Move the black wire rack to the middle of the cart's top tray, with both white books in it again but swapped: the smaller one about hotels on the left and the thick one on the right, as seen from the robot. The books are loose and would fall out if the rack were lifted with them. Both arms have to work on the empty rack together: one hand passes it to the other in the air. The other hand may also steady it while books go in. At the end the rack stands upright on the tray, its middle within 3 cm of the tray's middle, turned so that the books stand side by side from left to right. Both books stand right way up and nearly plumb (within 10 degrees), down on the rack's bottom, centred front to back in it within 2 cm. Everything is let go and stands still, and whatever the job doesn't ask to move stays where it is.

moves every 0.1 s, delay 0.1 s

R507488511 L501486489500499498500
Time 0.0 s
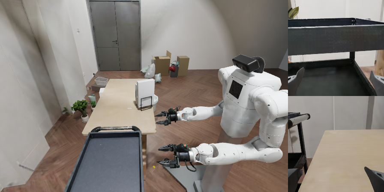C528 R520674473401514494495501600085e665649480 L522674386402516508508502600084e664649378

R514477522 L503472478500498496500
R522465537 L504454464500497496500
R526459543 L506447458500497495500
R525455549 L506440454499497496500
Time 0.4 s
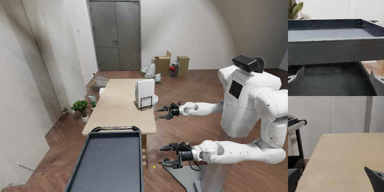C528 R526664483401514494494502600085e671647484 L524663376403523505505500600084e665648376

R521456550 L506440454499496495500
R517458552502498499483 L505439454499496495500
R513460553502495497483 L504437455499497496500
R509460558503493496490 L503437454499496496500
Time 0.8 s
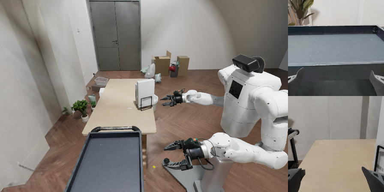C528 R534647503402516491491502600073e677643495 L527641358406534501501499600084e660648367

R505460559504492495500 L503436454499496497500
R500461562503492495500 L502442460499497498500
R497462564503492496500 L505451459496497494500e500437390
R496463565503492495500 L506459465496498493500e499440413
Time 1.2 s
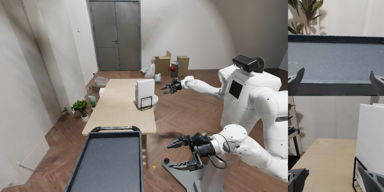C528 R536632525405524478478501597068e671636515 L528622344407537498496496600084e653642347

R496464564503492495500 L505466471496498494500e498448436
R496468557502494496500 L502479481496498497500e500463462
R497473550502495496500 L500493493497499499500
R498480535502496497500 L501502499
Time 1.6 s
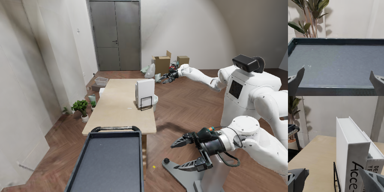C528 R535620548411532468466500594068e662622535 L529611335409541495494499600084e653627326

R498484526501498498500 Le507485488
R499493512 Le507485488
R499498504 L501502498
hold
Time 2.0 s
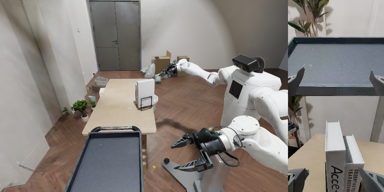C528 R534615557413535466463500593068e657613541 L530611335410542494494500600084e654623323

hold
hold
hold
hold
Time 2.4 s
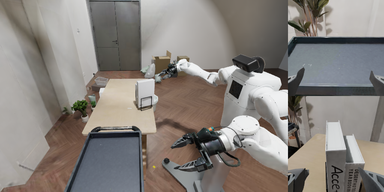C528 R534615557413534465463500593068e657613541 L529611335410542495494500600084e654623323

hold
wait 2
R485504496500498500500
R470508492500496500500
R461512488500497500500
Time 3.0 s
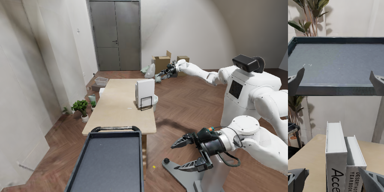C528 R530616555413534463461500592068e654612542 L529611335410542495494500600084e655623323

R457512487500498500500
R459513484
R462511485
R471508487
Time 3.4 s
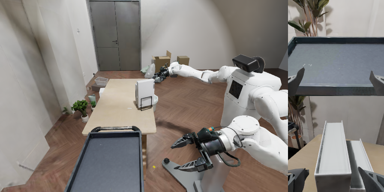C528 R514622550415535461459500591068e643609543 L529611335410542495494500600084e655623323

R479505491
R489501496
R496500499
hold
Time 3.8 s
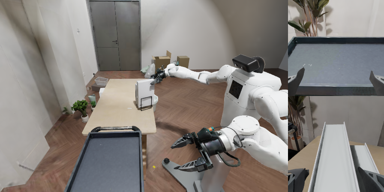C528 R507624546415534461458500591068e636611542 L529611335410542495494500600084e655623323

hold
hold
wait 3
R500500500500500500460
R500500500500500500460
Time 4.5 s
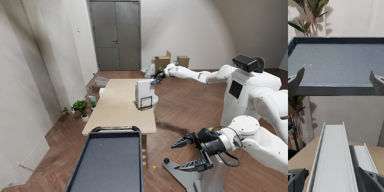C528 R507624546415534461458500591061e636611542 L529611335410542495494500600084e655623323

R500500500500500500460
R500500499500500500460
R500500499500499500460
R500500499500499500460
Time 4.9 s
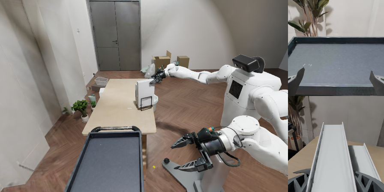C528 R507624547415534461458500591040e636610542 L529611335410542495494500600084e655623323

R500484500
R500468500
R500444500
R499431500
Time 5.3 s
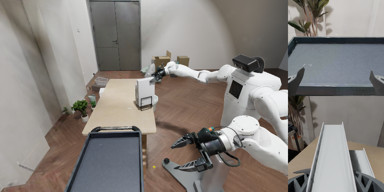C528 R507617547415536461458501591040e635608543 L529611335410542495494500600084e655623323

R498430497
R498435495
R494454481501501502490
R490469469
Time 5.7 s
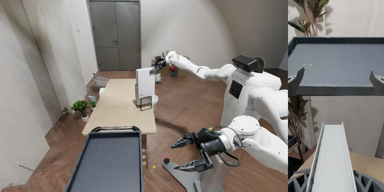C528 R506594545415536461459501591040e630601544 L529611335410542495494500600084e655623323

R486486449500500502490
R482492440500502502490
R482496432
R483496433499500502490e477517482
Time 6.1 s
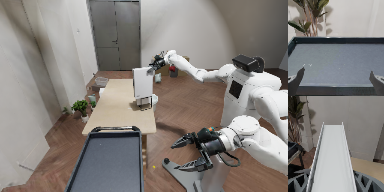C528 R500590525413536465463500593040e624607540 L529611335410542495494500600084e655623323

R482495434500501502490e474514480
R482497433501501501490
R482495432500501501490
R482494432499501501490e473498481
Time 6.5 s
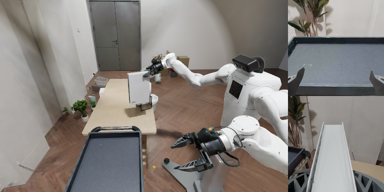C528 R492590499412535468466500594040e613613530 L529611335410542495494500600084e655623323

R482496434
R482496433500501502490
R482496433500502501490
R482496433e468497461
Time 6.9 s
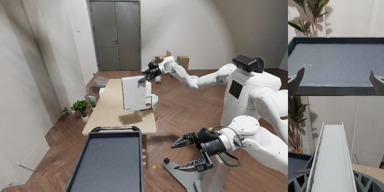C528 R485591473411535472470500595040e601614519 L529611335410542495494500600084e655623323

R481495434500501501490
R480496436499502501490
R481497433499502501490e475487458
R481497435e477481460
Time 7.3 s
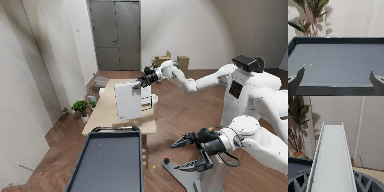C528 R477591447410535474473500596040e590613500 L529611335410542495494500600084e655623323

R481497436501501501490
R480497437500503501490
R483502444
R486506452500502500490e492479463
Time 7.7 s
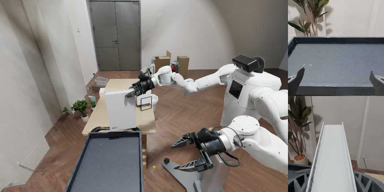C528 R470592421409534477476500597040e583607483 L529611335410542495494500600084e655623323

R490518471
R494528483
R496537496
R499541499
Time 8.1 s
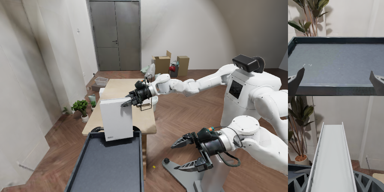C528 R466601410409534478477500597040e582604474 L529611335410542495494500600084e655623323

R500532501
R500523501
R499514501
R499512501
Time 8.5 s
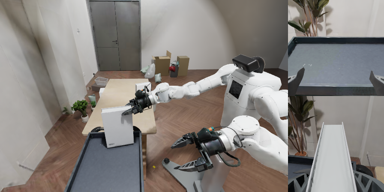C528 R466613409409535478477500597040e584609474 L529611335410542495494500600084e655623323

R499506501
R499503501
R499502501
R499502501
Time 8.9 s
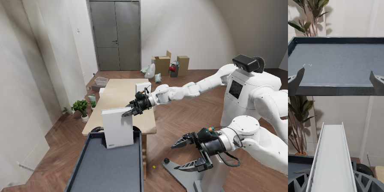C528 R466614409408534478477501597040e584610475 L529611335410542495494500600084e655623323

R499502501
R499502501
R500502501
R500502501
R500502501501500500523
R500501501501500500523
R500501501500500500519
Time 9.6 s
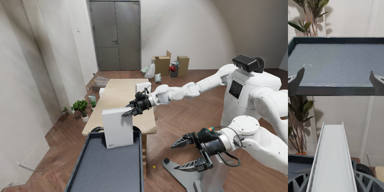C528 R466615410409534479477500597050e584610475 L529611335410542495494500600084e655623323

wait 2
R500498499
hold
R516494504
R533490508
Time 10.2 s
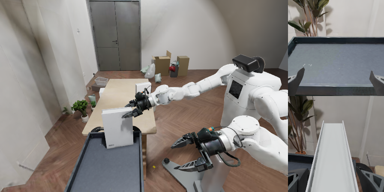C528 R467615410408534479477500597061e585611476 L529611335410542495494500600084e655623323

R550488511
R560487513
R554491525
R545496536
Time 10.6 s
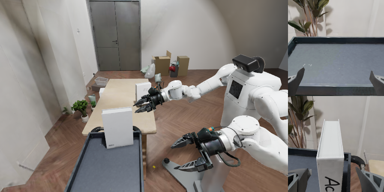C528 R487609416408534479477500597061e592622485 L529611335410542495494500600084e655623323

R533503553
R526507560e528506559
R522510567e532498566
R521507567
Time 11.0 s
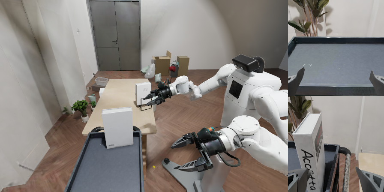C528 R500611437409534478477501597061e603628504 L529611335410542495494500600084e655623323

R522508566
R522509566
R522510566e554472557
R523511567e558462553
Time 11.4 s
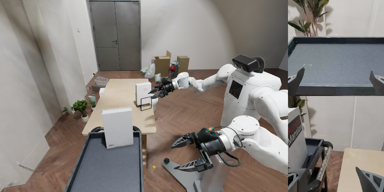C528 R508613464408533477476501597061e621622528 L529611335410542495494500600084e655623323

R523511568
R523512567
R523513567
R523516567502501498500
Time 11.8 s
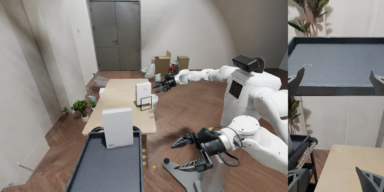C528 R517615490408532478477501597061e645605545 L529611335410542495494500600084e655623323

R525519569e555524488
R528520582501502497500e555535480
R526518583500504498500
R522512572
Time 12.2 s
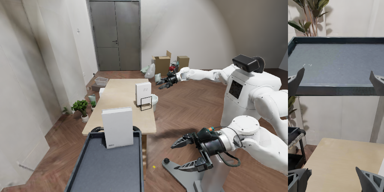C528 R526620516409534477475499597061e663606544 L529611335410542495494500600084e655623323

R515511569
R508511568
R497512565500496499510
R488512563500491499510
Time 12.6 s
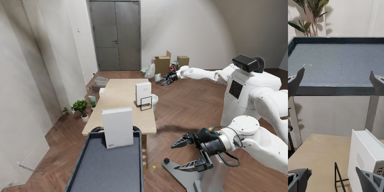C528 R531624542409533475474500597063e668605542 L529611335410542495494500600084e655623323

R480512556501491499506
R478514531499492498500
R487508529501496499500e456445510
R497505532503499498500e459442502
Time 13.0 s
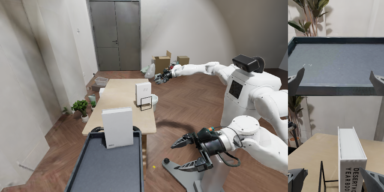C528 R523626558413531462461502592071e650588549 L529611335410542494494500600084e655623323

R497510519503499497500
R495513514503497497500
R497511508501497498500
R500512505502500497500
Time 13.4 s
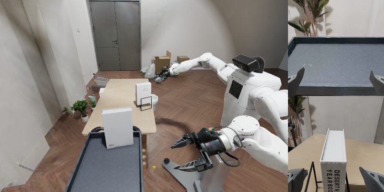C528 R520627565414532460458500591071e636572549 L529611335410542494494500600084e655623323

R501504502
hold
hold
R501501502
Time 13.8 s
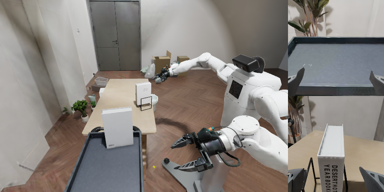C528 R520628566415534460458500591071e634572548 L529611335410542494494500600084e655623323

R501501501
hold
hold
hold
hold
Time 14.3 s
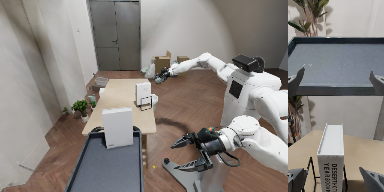C528 R521629566415534461458500591071e633572548 L529611335410542494494500600084e655623323

R489505494
R479510488500502500500
R471514483
R468515481
R469516483
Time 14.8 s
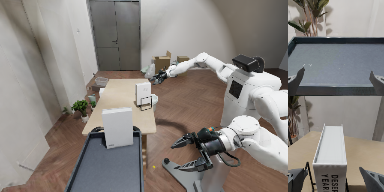C528 R511632561413533462460500592071e626572546 L529611335410542494494500600084e655623323

R472517486
R479513491
R484509492
R492504497
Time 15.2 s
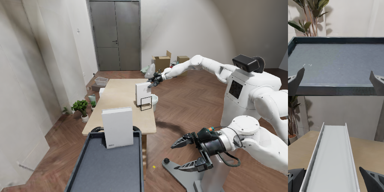C528 R501637556414534462460500592071e615575541 L529611335410542494494500600084e655623323

R497501498
hold
hold
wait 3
R500500499500501500460
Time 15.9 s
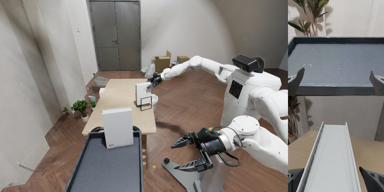C528 R500638556414534462460500592071e613576541 L529611335410542494494500600084e655623323

R500500500500501500460
R501500500500500500460
R501500501500500500460
R500500501500500500460
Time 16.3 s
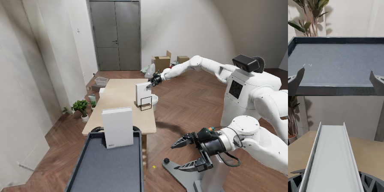C528 R500638556414534462460500592046e613576541 L529611335410542494494500600084e655623323

R500500501500500500460
R501484499
R502467497
R501444497
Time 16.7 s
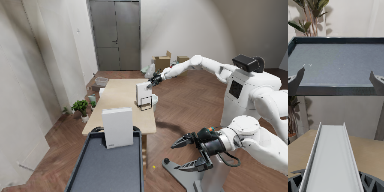C528 R501635556414535463460500592046e616573542 L529611335410542494494500600084e655623323

R501432496
R502430490
R502435484
R503455466500501502490
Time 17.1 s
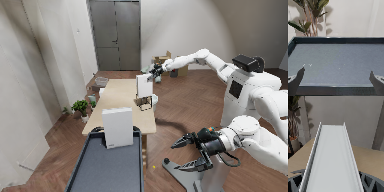C528 R502613553414536463460500592046e626564545 L529611335410542494494500600084e655623323

R504471452
R506485435498500502490e531510509
R506490431e524516508
R507493427499500502490
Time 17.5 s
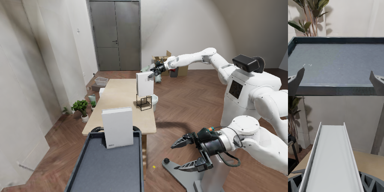C528 R504605534413535467464500593046e638562547 L529611335410542494494500600084e655623323

R506494429
R507497428499500500490
R507498429
R508500428500500500490
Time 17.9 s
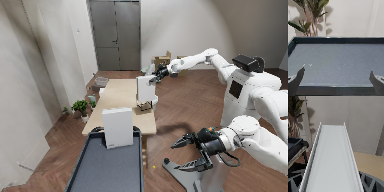C528 R506603507411534469467500594046e639562547 L529611335410542494494500600084e655623323

R507502429e474479489
R508502428501499500490e468478485
R508503429500500500490
R508504428
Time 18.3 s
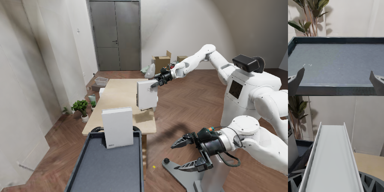C528 R508603480410534472470500595046e629553542 L529611335410542494494500600084e655623323

R508503428501500500490
R508502429
R508503427500499500490
R507503429500500500490
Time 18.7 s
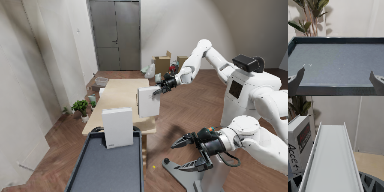C528 R511604453409534474473500596046e611544527 L529611335410542494494500600084e655623323

R507502429500501500490
R507500428e462501447
R507500429499500500490e467506446
R505501430
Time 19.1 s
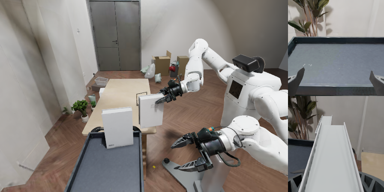C528 R514605426409534477475499597046e595541505 L529611335410542494494500600084e655623323

R505500430500501500490
R492499439
R480499446
R460499462
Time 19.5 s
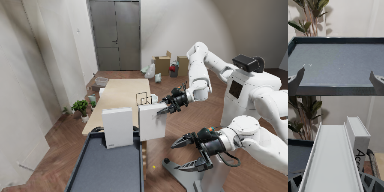C528 R513605400409534478477499597046e587544483 L529611335410542494494500600084e655623323

R448499470
R438499478
R437500480
R443504483
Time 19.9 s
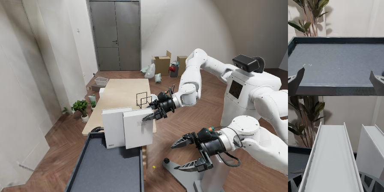C528 R492605387409534477476499597046e583553470 L529611335410542494494500600084e655623323

R450508485
R467521491
R481531496
R493540499
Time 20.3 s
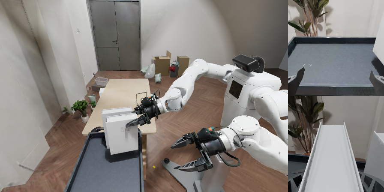C528 R475610382409534478476500597046e582566458 L529611335410542494494500600084e655623323

R498541499
R499533500
R500524500
R499515500
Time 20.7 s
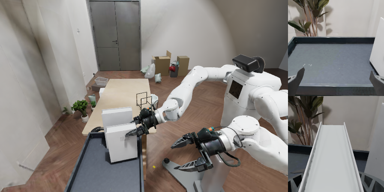C528 R474625382409534478477500597046e582575454 L529611335410542494494500600084e655623323

R500512499
R500506499e502501494
Re502498495
hold
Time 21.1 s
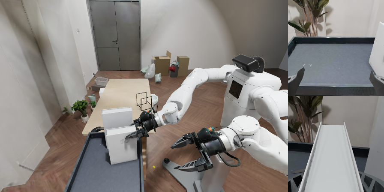C528 R474628382408534478477500597046e582577453 L529611335410542494494500600084e655623323

hold
hold
R500501500500500500521
R500501500500501500521
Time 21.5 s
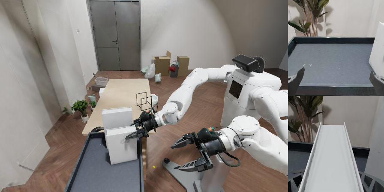C528 R474628382408534478477500597046e582577453 L529611335410542494494500600084e655623323

R500500500500500500518
hold
hold
hold
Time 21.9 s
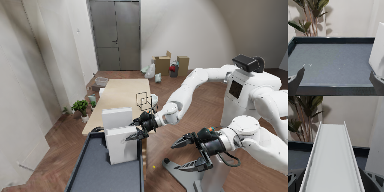C528 R474629382409534478477500597065e582576453 L529611335410542494494500600084e655623323

hold
R515495503
R531491507
R548487511
R557485514
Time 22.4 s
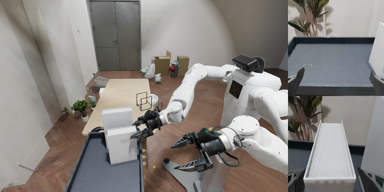C528 R482627385408534479478499597065e581569459 L529611335410542494494500600084e655623323

R547490528
R534496540
R519503557
R511508563
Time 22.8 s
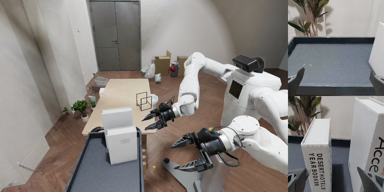C528 R499624398408534478477500597065e582556474 L529611335410542494494500600084e655623323

R507510568
R508509567
R508509568
R508509568
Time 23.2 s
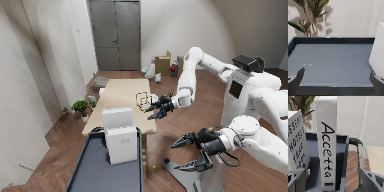C528 R502627425408534478476500597065e585551494 L529611335410542494494500600084e655623323

R508510568
R507509568e524504553
R507509568e528508553
R508510569
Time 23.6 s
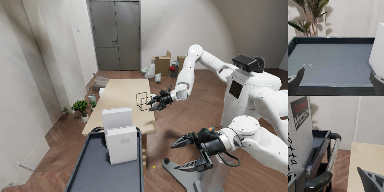C528 R504630452408533477476499597065e594551514 L529611335410542494494500600084e655623323

R508510569
R507509569
R507509569
R506508570e542516536
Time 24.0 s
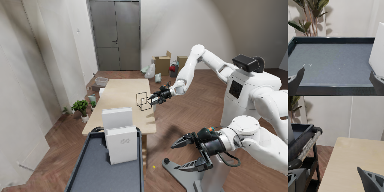C528 R507635479409534477475500597065e608554531 L529611335410542494494500600084e655623323

R506508570e543519533
R505508570
R505507570
R505507570
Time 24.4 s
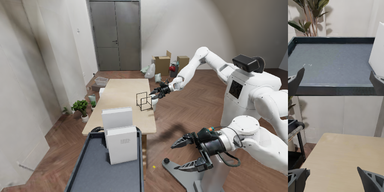C528 R510638506409534477475500597065e623560542 L529611335410542494494500600084e655623323

R504509568e528521513
R504510567e522523511
R503512566501505492494
R502515564502508483494
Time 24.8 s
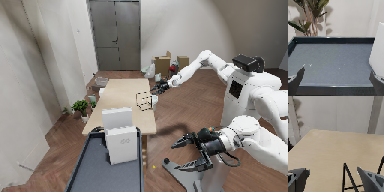C528 R512643533410537478477501597064e632566547 L529611335410542494494500600084e655623323

R498511559503509480500
R497512558504509477500
R497512548504508479500
R497511541504507482500e470498488
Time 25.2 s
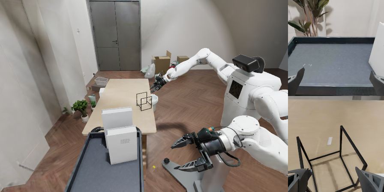C528 R512649556423564491490502599060e626562544 L529611335410542494494500600084e655623323

R499511528503505486500
R497507520502503491500
R499505509500501496500
R499502504
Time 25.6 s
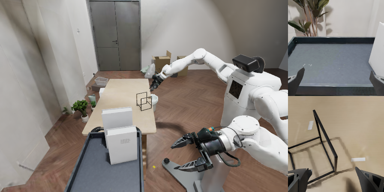C528 R512653567435576498496500600060e617562540 L529611335410542494494500600084e655623323

hold
hold
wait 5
R490509499500499500500
R479519499500498500500
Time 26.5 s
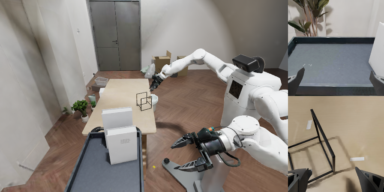C528 R511653568435576497496501600060e615564539 L529611335410542494494500600084e655623323

R476528499
R477533501
R483527500
R489521500
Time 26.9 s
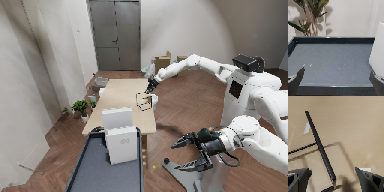C528 R501662567435576496495501600060e604573534 L529611335410542494494500600084e655623323

R495511501
R499505500
hold
hold
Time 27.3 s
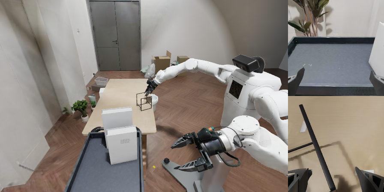C528 R499666567435576496495500600060e600578531 L529611335410542494494500600084e655623323

hold
R500500500500500500460
R500500500500500500460
R500500500500500500460
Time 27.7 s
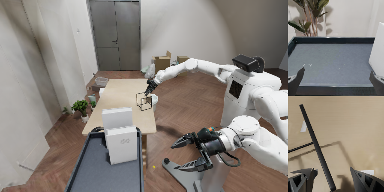C528 R499666567435576496495500600036e600578531 L529611335410542494494500600084e655623323

R500500500500500500473
R500500500500500500487
R500500500500500500492
R500500500500500500493
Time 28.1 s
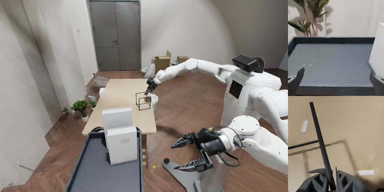C528 R499666567435576496495500600008e600578531 L529611335410542494494500600084e655623323

R500500500500500500493
R500486494
R501472489
R500457479 Le506484490
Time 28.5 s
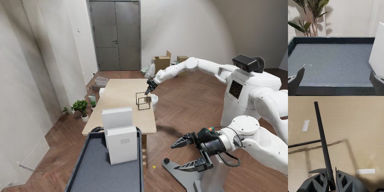C528 R500664566436577496495500600007e602575532 L529611335410542494494500600084e655622322

R500451472500500501495 Le508479487
R501453461500499502495 L500503499
R501456457500499503495
R505466449 Le506481490
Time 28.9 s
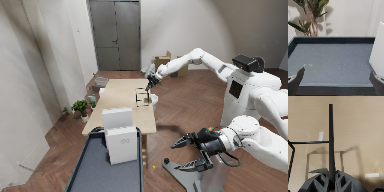C528 R501648554436577498495499600006e610559535 L529612335410542494494500600084e656618320

R505471445499499503495 Le508477487
R507479438499499504495 L501502499
R508484434499499504495e515493505
R509488431499498503495e509497503
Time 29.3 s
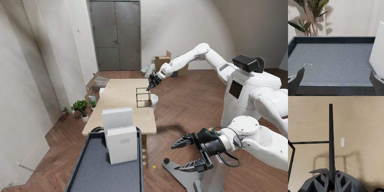C528 R504639532433575498496499600006e617551536 L530612335410543494494500600084e658614317

R508489430498498503495 Le504483492
R508490432499499504495 L500501516500500504460e505485493
R509490432500499504495 L501507531499500506460
R510492431499498503495 L503511553500502508466
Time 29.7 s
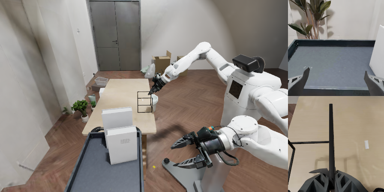C528 R508635505430571497496499600006e617549535 L529611338408538493492500600061e658610316

R510493431499498502495 L503510563500502511485
R510494433500499502495 L503511570500502511494
R510493432500498503495 L503512570500502511500
R510494432500498503495e473498473 L503508570499503512500e464538519
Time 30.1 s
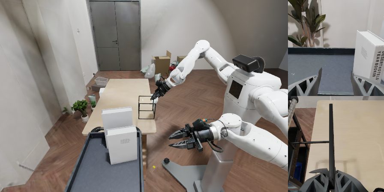C528 R512632478428569497496500600006e609545526 L530616361403524492492501600036e652611316

R510494432e471500470 L502506572501502514500e472563540
R510495432499499502495 L501508572504502513500
R509494433499498503495 L501510567503502511500
R508495443500498503495 L502511556503501509500
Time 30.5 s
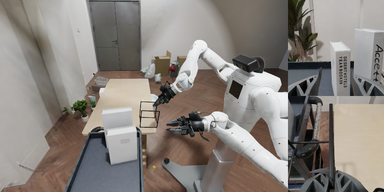C528 R516630452425567496495500600005e598543513 L531619388400504493493503600036e640629328

R506494452 L502510546503501507500
R504496466 L501509532502500505500
R502496475499500502495 L500508522502500503500e499513522
R500497489 L500506509e503507511
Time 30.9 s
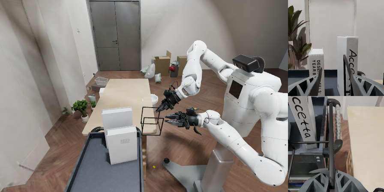C528 R519629435424565496494500600005e591543501 L531621405400493494494502600036e635639342

R500498495 L501506501
R498498500 L501505497
R498498500 L500504497
R499498500 L500504497
L500504497
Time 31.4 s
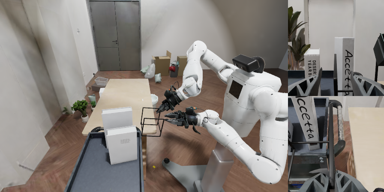C528 R519628433424564496494500600005e591543499 L531621407400492494494501600036e635641344

L500503497
L500502498
hold
hold
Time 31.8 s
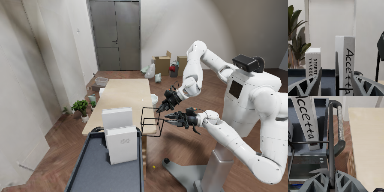C528 R519628433424564496494500600005e591543499 L531622407400493494494500600036e635641344

hold
L489500498
L478500497
L471497496
L470495497
L476494498
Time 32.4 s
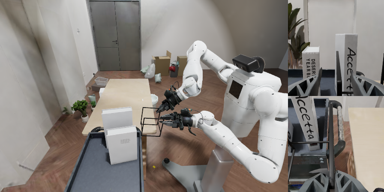C528 R519628433424564496494500600005e591543499 L523623406400494495495500600036e632641345

L482495499
L490497500500500501464
L496498500500500501464
L499498500500500500478
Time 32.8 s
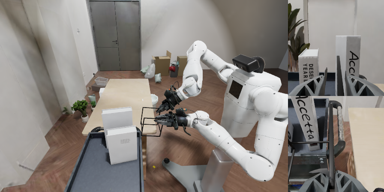C528 R519628433423564495494500600006e591543499 L517622405400493494494500600014e628640347

L500499499500500500495
L500499499500500500495
L500499499500500500495
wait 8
R499501501500500500531
R499501501500500500531
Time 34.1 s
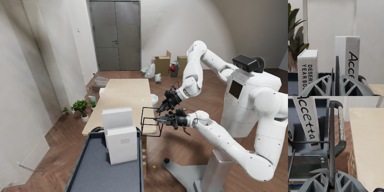C528 R519628432423564495494500600009e591543499 L516622405400493495495500600006e628640347

R500502501501500499522
R501502501
hold
hold
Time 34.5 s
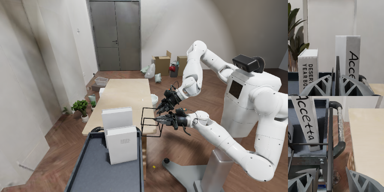C528 R518628433423564495494500600035e591543499 L516622405400493495495500600006e628640347

hold
R513491500
R525481501
R530471499
R532469499
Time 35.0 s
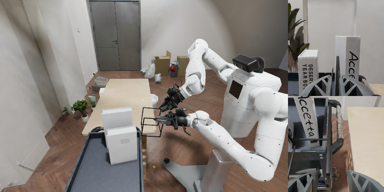C528 R525624434424565496494499600035e594540501 L516622405400493495495500600006e628640346

R521477508 L500499484
R510486516e513502526 L500499468500500499495
R499497536e516510539 L499499449499499498495
R494503549 L500499438499499497495
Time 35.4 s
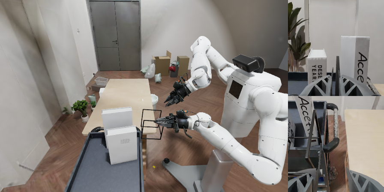C528 R532616439424564496494499600035e601537510 L516621397400495495495499600006e631637340

R491506560 L500498432
R490505561 L500498432499500498495e530465461
R491505555 L500500432498500497495e530461464
R493504547 L501500431498499497495
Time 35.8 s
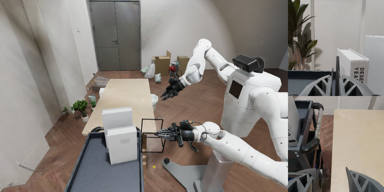C528 R528618462424565495493499600035e612544528 L515619370400498495495498600006e641624324

R495502533 L498502434498499496495
R496501524 L495502436498499496495
R497500512 L486502445498499497495
R498499504 L478503453498499497495e497494497
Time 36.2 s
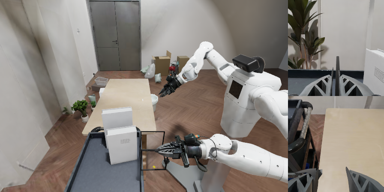C528 R527620474424565495494500600035e620549537 L514618346400502495495499600006e647608314

L466501463e484512505
L456496470
L445494482
L437490489
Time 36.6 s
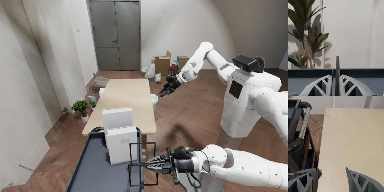C528 R526620475424565496494500600035e621549537 L500621332400506495495501600006e640611316

L432489494
L431489495502499502495
L438495497
L445500498
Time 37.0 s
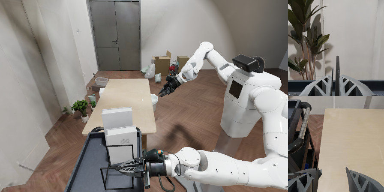C528 R526619475424565496494500600035e621549537 L474621329400505494494501600006e618619327

L463514499
L478525500
L491536501
L497541501
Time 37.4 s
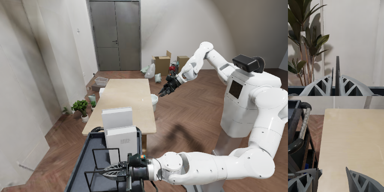C528 R526619475424565496494500600035e621549537 L461628329400503494494500600006e604619337

L499534501
L500526501
L500516501
L500513501
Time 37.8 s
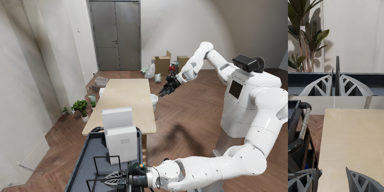C528 R526619475424565496494500600035e621549537 L461640329400504494494500600006e602621341

L500507501
L499503501
hold
hold
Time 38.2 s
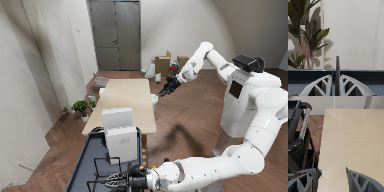C528 R526619475424565496494500600035e621549537 L460642329400504494494500600006e602621342

hold
hold
L500501500500501500529
L500501500500501500529
L501501499500500500521
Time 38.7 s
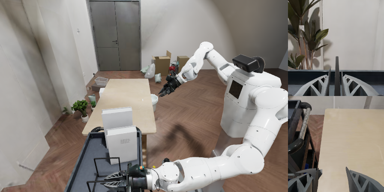C528 R526619475424565496494500600035e621549537 L460642329400503495495500600021e601621342

hold
hold
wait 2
L515494500
L530488502
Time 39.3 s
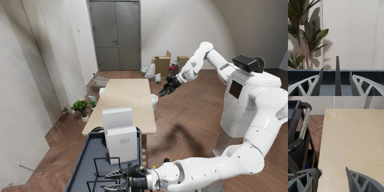C528 R526619475424565496494500600035e621549537 L461641329400503494494499600033e604621341

L545482508
L553481515
L548480533
L540482547
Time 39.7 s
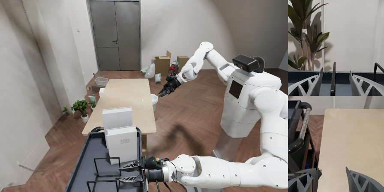C528 R526619475424565496494500600035e621549537 L478632333400503493493499600033e620623330

L535481557
L533480557e516510503
L529481558e509515510
L525482558
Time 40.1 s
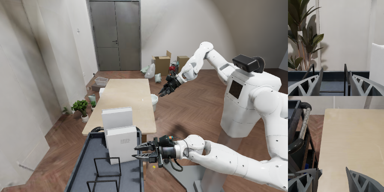C528 R526619475424565496494500600035e621549537 L492624354400504494494501600033e628626328

L517487558502496492538
L510491557503492484538
L501485555504492486525
L495486548504493487506
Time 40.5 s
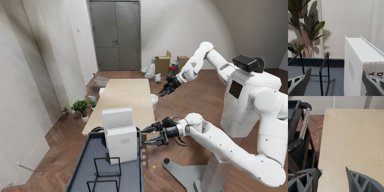C528 R526619475424565496494500600035e621549537 L498622374403520484484501599068e621633339

L494492535504495490500
L494492526503496494500
L497497513501498496500
L498497507
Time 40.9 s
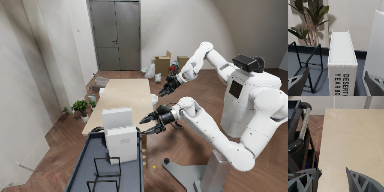C528 R526619475424565496494500600035e621549537 L497620386408534478477500597071e609636356

hold
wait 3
L484506496
L467513492500499500500
L458516488
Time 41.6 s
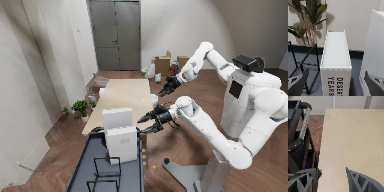C528 R526619475424565496494500600035e621549537 L492622387409534479477500597071e607635358

L456515488
L465511490
L474507492
L487503497
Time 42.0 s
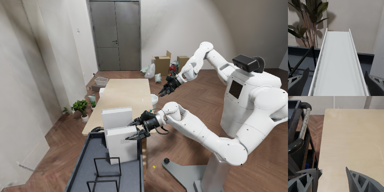C528 R526619475424565496494500600035e621549537 L477628382409535478476500597071e600630359

L496500499
L499499502
hold
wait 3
L500500500500500500460
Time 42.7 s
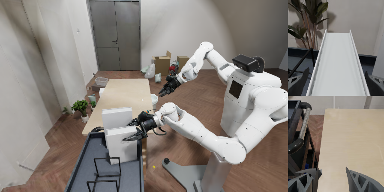C528 R526619475424565496494500600035e621549537 L475628382409534477476500597071e599629359

L500500500500500500460
L500500500500500500460
L500500500500500500460
L500500500500500500460
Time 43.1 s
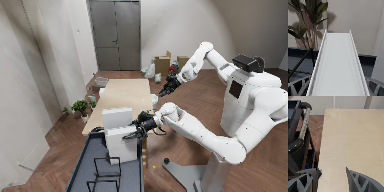C528 R526619475424565496494500600035e621549537 L475628382409534477476500597046e599629359

L500500500500500500460
L500484499
L500467498
L499444496
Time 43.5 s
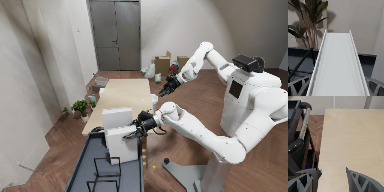C528 R526619475424565496494500600035e621549537 L475626382409536477476501597046e598628359

L499431496
L498428492
L497430490501500503490
L493442480
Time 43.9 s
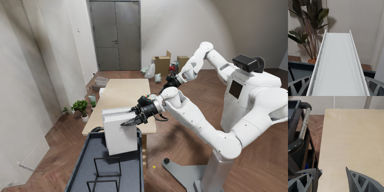C528 R526619475424565496494500600035e621549537 L475602379409536477476501597046e591621360

L490452473501502502490
L486468460500504501490e496468463
L484476450500506501490e503466452
L481486436498505501490
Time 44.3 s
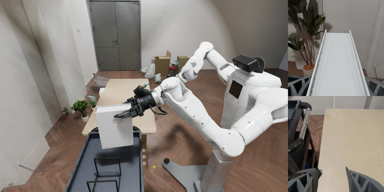C528 R526619475424565496494500600035e621549537 L470587370408535485483499599046e588610353

L479492431499505501490
L481501437499504500490
L484504444499503500490
L491521463
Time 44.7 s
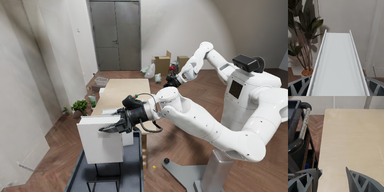C528 R526619475424565496494500600035e621549537 L462587348406535494493500600046e591600339

L497535474e512504487
L500550486e513513490
L501554486
L502548490
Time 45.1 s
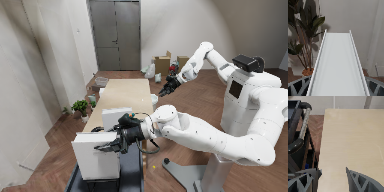C528 R526619475424565496494500600035e621549537 L460600339406533494494500600046e595601334

L502542493
L501530496
L501524497
L501516499
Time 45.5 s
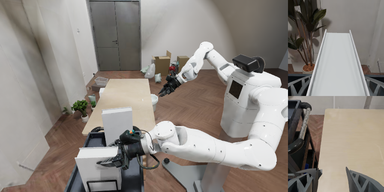C528 R526619475424565496494500600035e621549537 L460615336406534494493500600046e598606334

L501513500
L500506500
L500502500
hold
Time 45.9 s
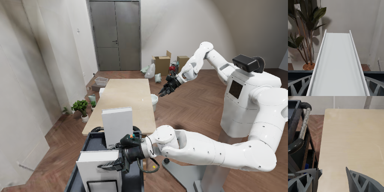C528 R526619475424565496494500600035e621549537 L460619336406534494493500600046e599607334

hold
L500501500500500500520
L500501500500500500520
L500501500500500500516
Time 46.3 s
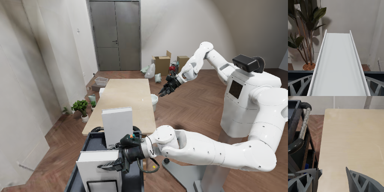C528 R526619475424565496494500600035e621549537 L460619336406534494493500600055e599607334

hold
hold
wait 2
L517496501
L533491502
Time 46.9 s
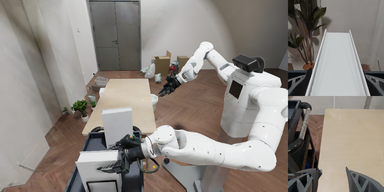C528 R526619475424565496494500600035e621549537 L461619337406534494493500600064e601607332

L550488503
L559487505
L549490521
L536493535
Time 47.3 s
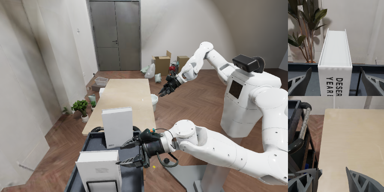C528 R526619475424565496494500600035e621549537 L480613339406534493492499600064e613610324

L523494556e498519512
L516492565e485525524
L512491575501503500500
L511490574
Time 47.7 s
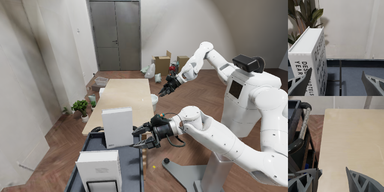C528 R526619475424565496494500600035e621549537 L489611359407535492492501600064e613616328

L510488574
L509489575
L504491574501499501500
L499491572501496501500
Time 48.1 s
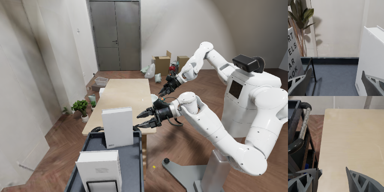C528 R526619475424565496494500600035e621549537 L492608387407535491491501600064e602622344

L494494565502493501500
L492494556501491501500
L493497541500494500500
L494496530500496500500e493499540
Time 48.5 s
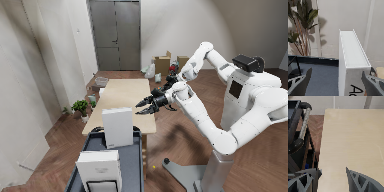C528 R526619475424565496494500600035e621549537 L490607409408534481480500598064e592623366

L496497513e498502525
L500501507
hold
hold
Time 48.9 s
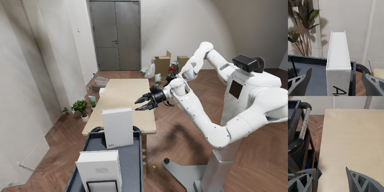C528 R526619475424565496494500600035e621549537 L489606415408534478477500597064e590623375

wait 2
L484507497
L467514495500501500500
L458517489
L456515487e490486505
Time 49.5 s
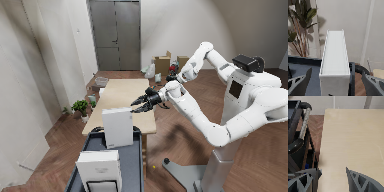C528 R526619475424565496494500600035e621549537 L480610414408534480479500598064e588621375

L465511489e492488507
L475509494
L487502497
L496499499
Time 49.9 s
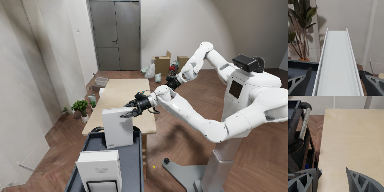C528 R526619475424565496494500600035e621549537 L468615410408534479478500598064e585617376

L499498501
L499499501
hold
hold
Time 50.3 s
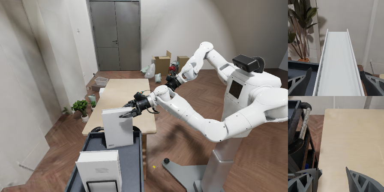C528 R526619475424565496494500600035e621549537 L467615410408534479478500598064e585616377

hold
L500500500500500500460
L500500500500500500460
L500500500500500500460
L500500500500500500460
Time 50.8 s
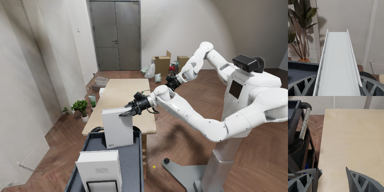C528 R526619475424565496494500600035e621549537 L467615410408534479478500598040e585616377

L500500500500500500460
L500500500500500500460
L500484497
L501468493
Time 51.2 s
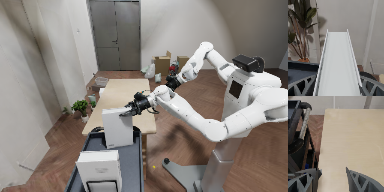C528 R526619475424565496494500600035e621549537 L467614410409535479478501598040e585615377

L500444487
L499432483
L499431476
L499437472
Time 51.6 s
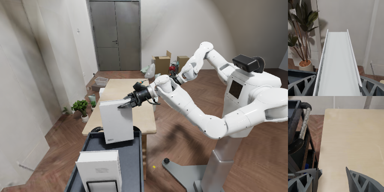C528 R526619475424565496494500600035e621549537 L467596405409536480479501598040e582609375

L497448465501500502490
L496454461501501502490
L496465452500503501490
L495472448500504501490
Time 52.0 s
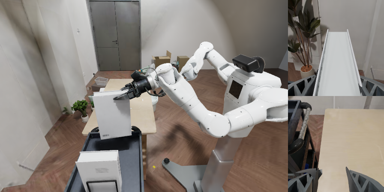C528 R526619475424565496494500600035e621549537 L466578392408535483481500598040e579601368

L494483438500503501490e509483449
L494490434500504501490e514482444
L493494427498503501490
L493496428499502501490
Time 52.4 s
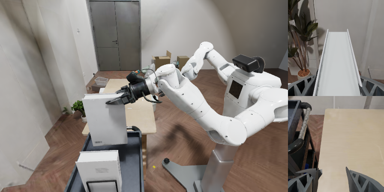C528 R526619475424565496494500600035e621549537 L463573371407535491490499600040e583595351

L495500442500502501490
L497502454500501500490
L499509473e511493481
L500514485e510498486
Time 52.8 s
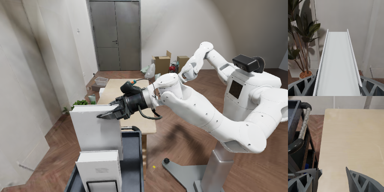C528 R526619475424565496494500600035e621549537 L461575351406535495494499600040e588591339

L500521493
L501524497
L501534500
L501540499
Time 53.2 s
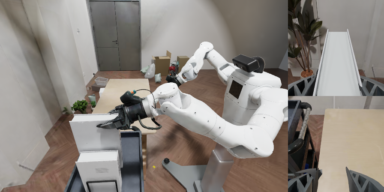C528 R526619475424565496494500600035e621549537 L461583349406534494494500600040e592593336

L501544499
L501543499
L501533500
L501524499
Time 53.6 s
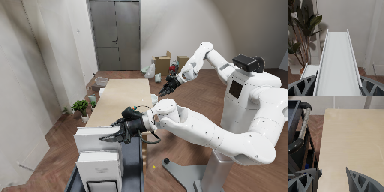C528 R526619475424565496494500600035e621549537 L461599349406535494494500600040e595599334

L501514499
L501511499
L500505500
hold
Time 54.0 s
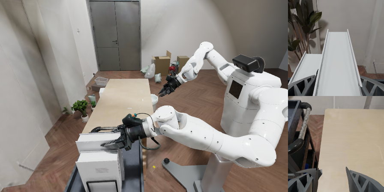C528 R526619475424565496494500600035e621549537 L461605349406535494494500600040e596602334

hold
hold
L500501500500500501520
L500501500500500501520
L501501500500500500517
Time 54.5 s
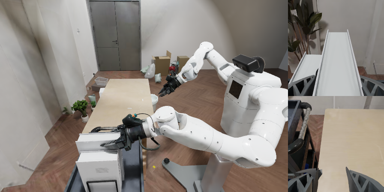C528 R526619475424565496494500600035e621549537 L461606349406534494494500600049e596602334

hold
hold
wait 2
L514496501
L528492501
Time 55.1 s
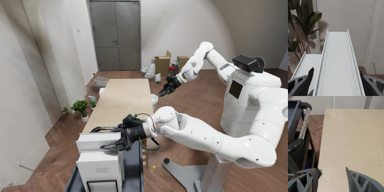C528 R526619475424565496494500600035e621549537 L462605349406534494493499600059e598602332

L545490501
L556491501
L560497499
L559503496
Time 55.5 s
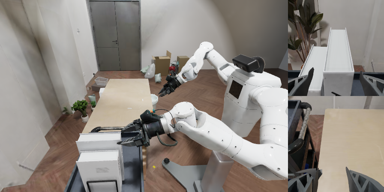C528 R526619475424565496494500600035e621549537 L481601350406534494493498600059e610603323

L551507494e545493476
L543508494e540488480
L531509496
L523508496
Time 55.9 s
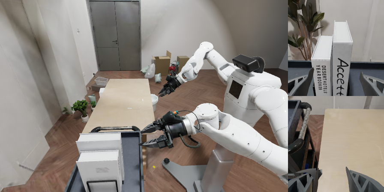C528 R526619475424565496494500600035e621549537 L500602348406533494494499600059e626600314

L512504497
L504503498
hold
hold
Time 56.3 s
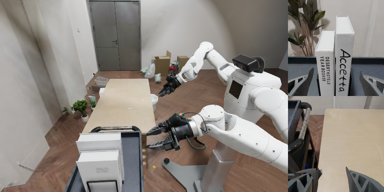C528 R526619475424565496494500600035e621549537 L504603347406534494494500600059e631596311

hold
hold
hold
hold
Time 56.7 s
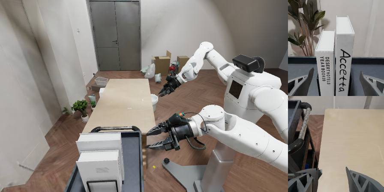C528 R526619475424565496494500600035e621549537 L504603347406534494493500600059e631596311

hold
hold
hold
hold
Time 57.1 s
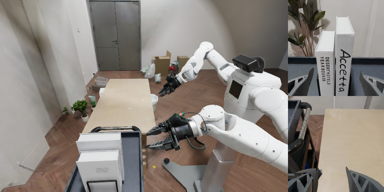C528 R526619475424565496494500600035e621549537 L504603347406534494494500600059e631596311

hold
hold
hold
hold
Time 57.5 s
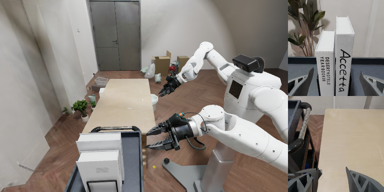C528 R526619475424565496494500600035e621549537 L504603347406534494494500600059e631596311

done
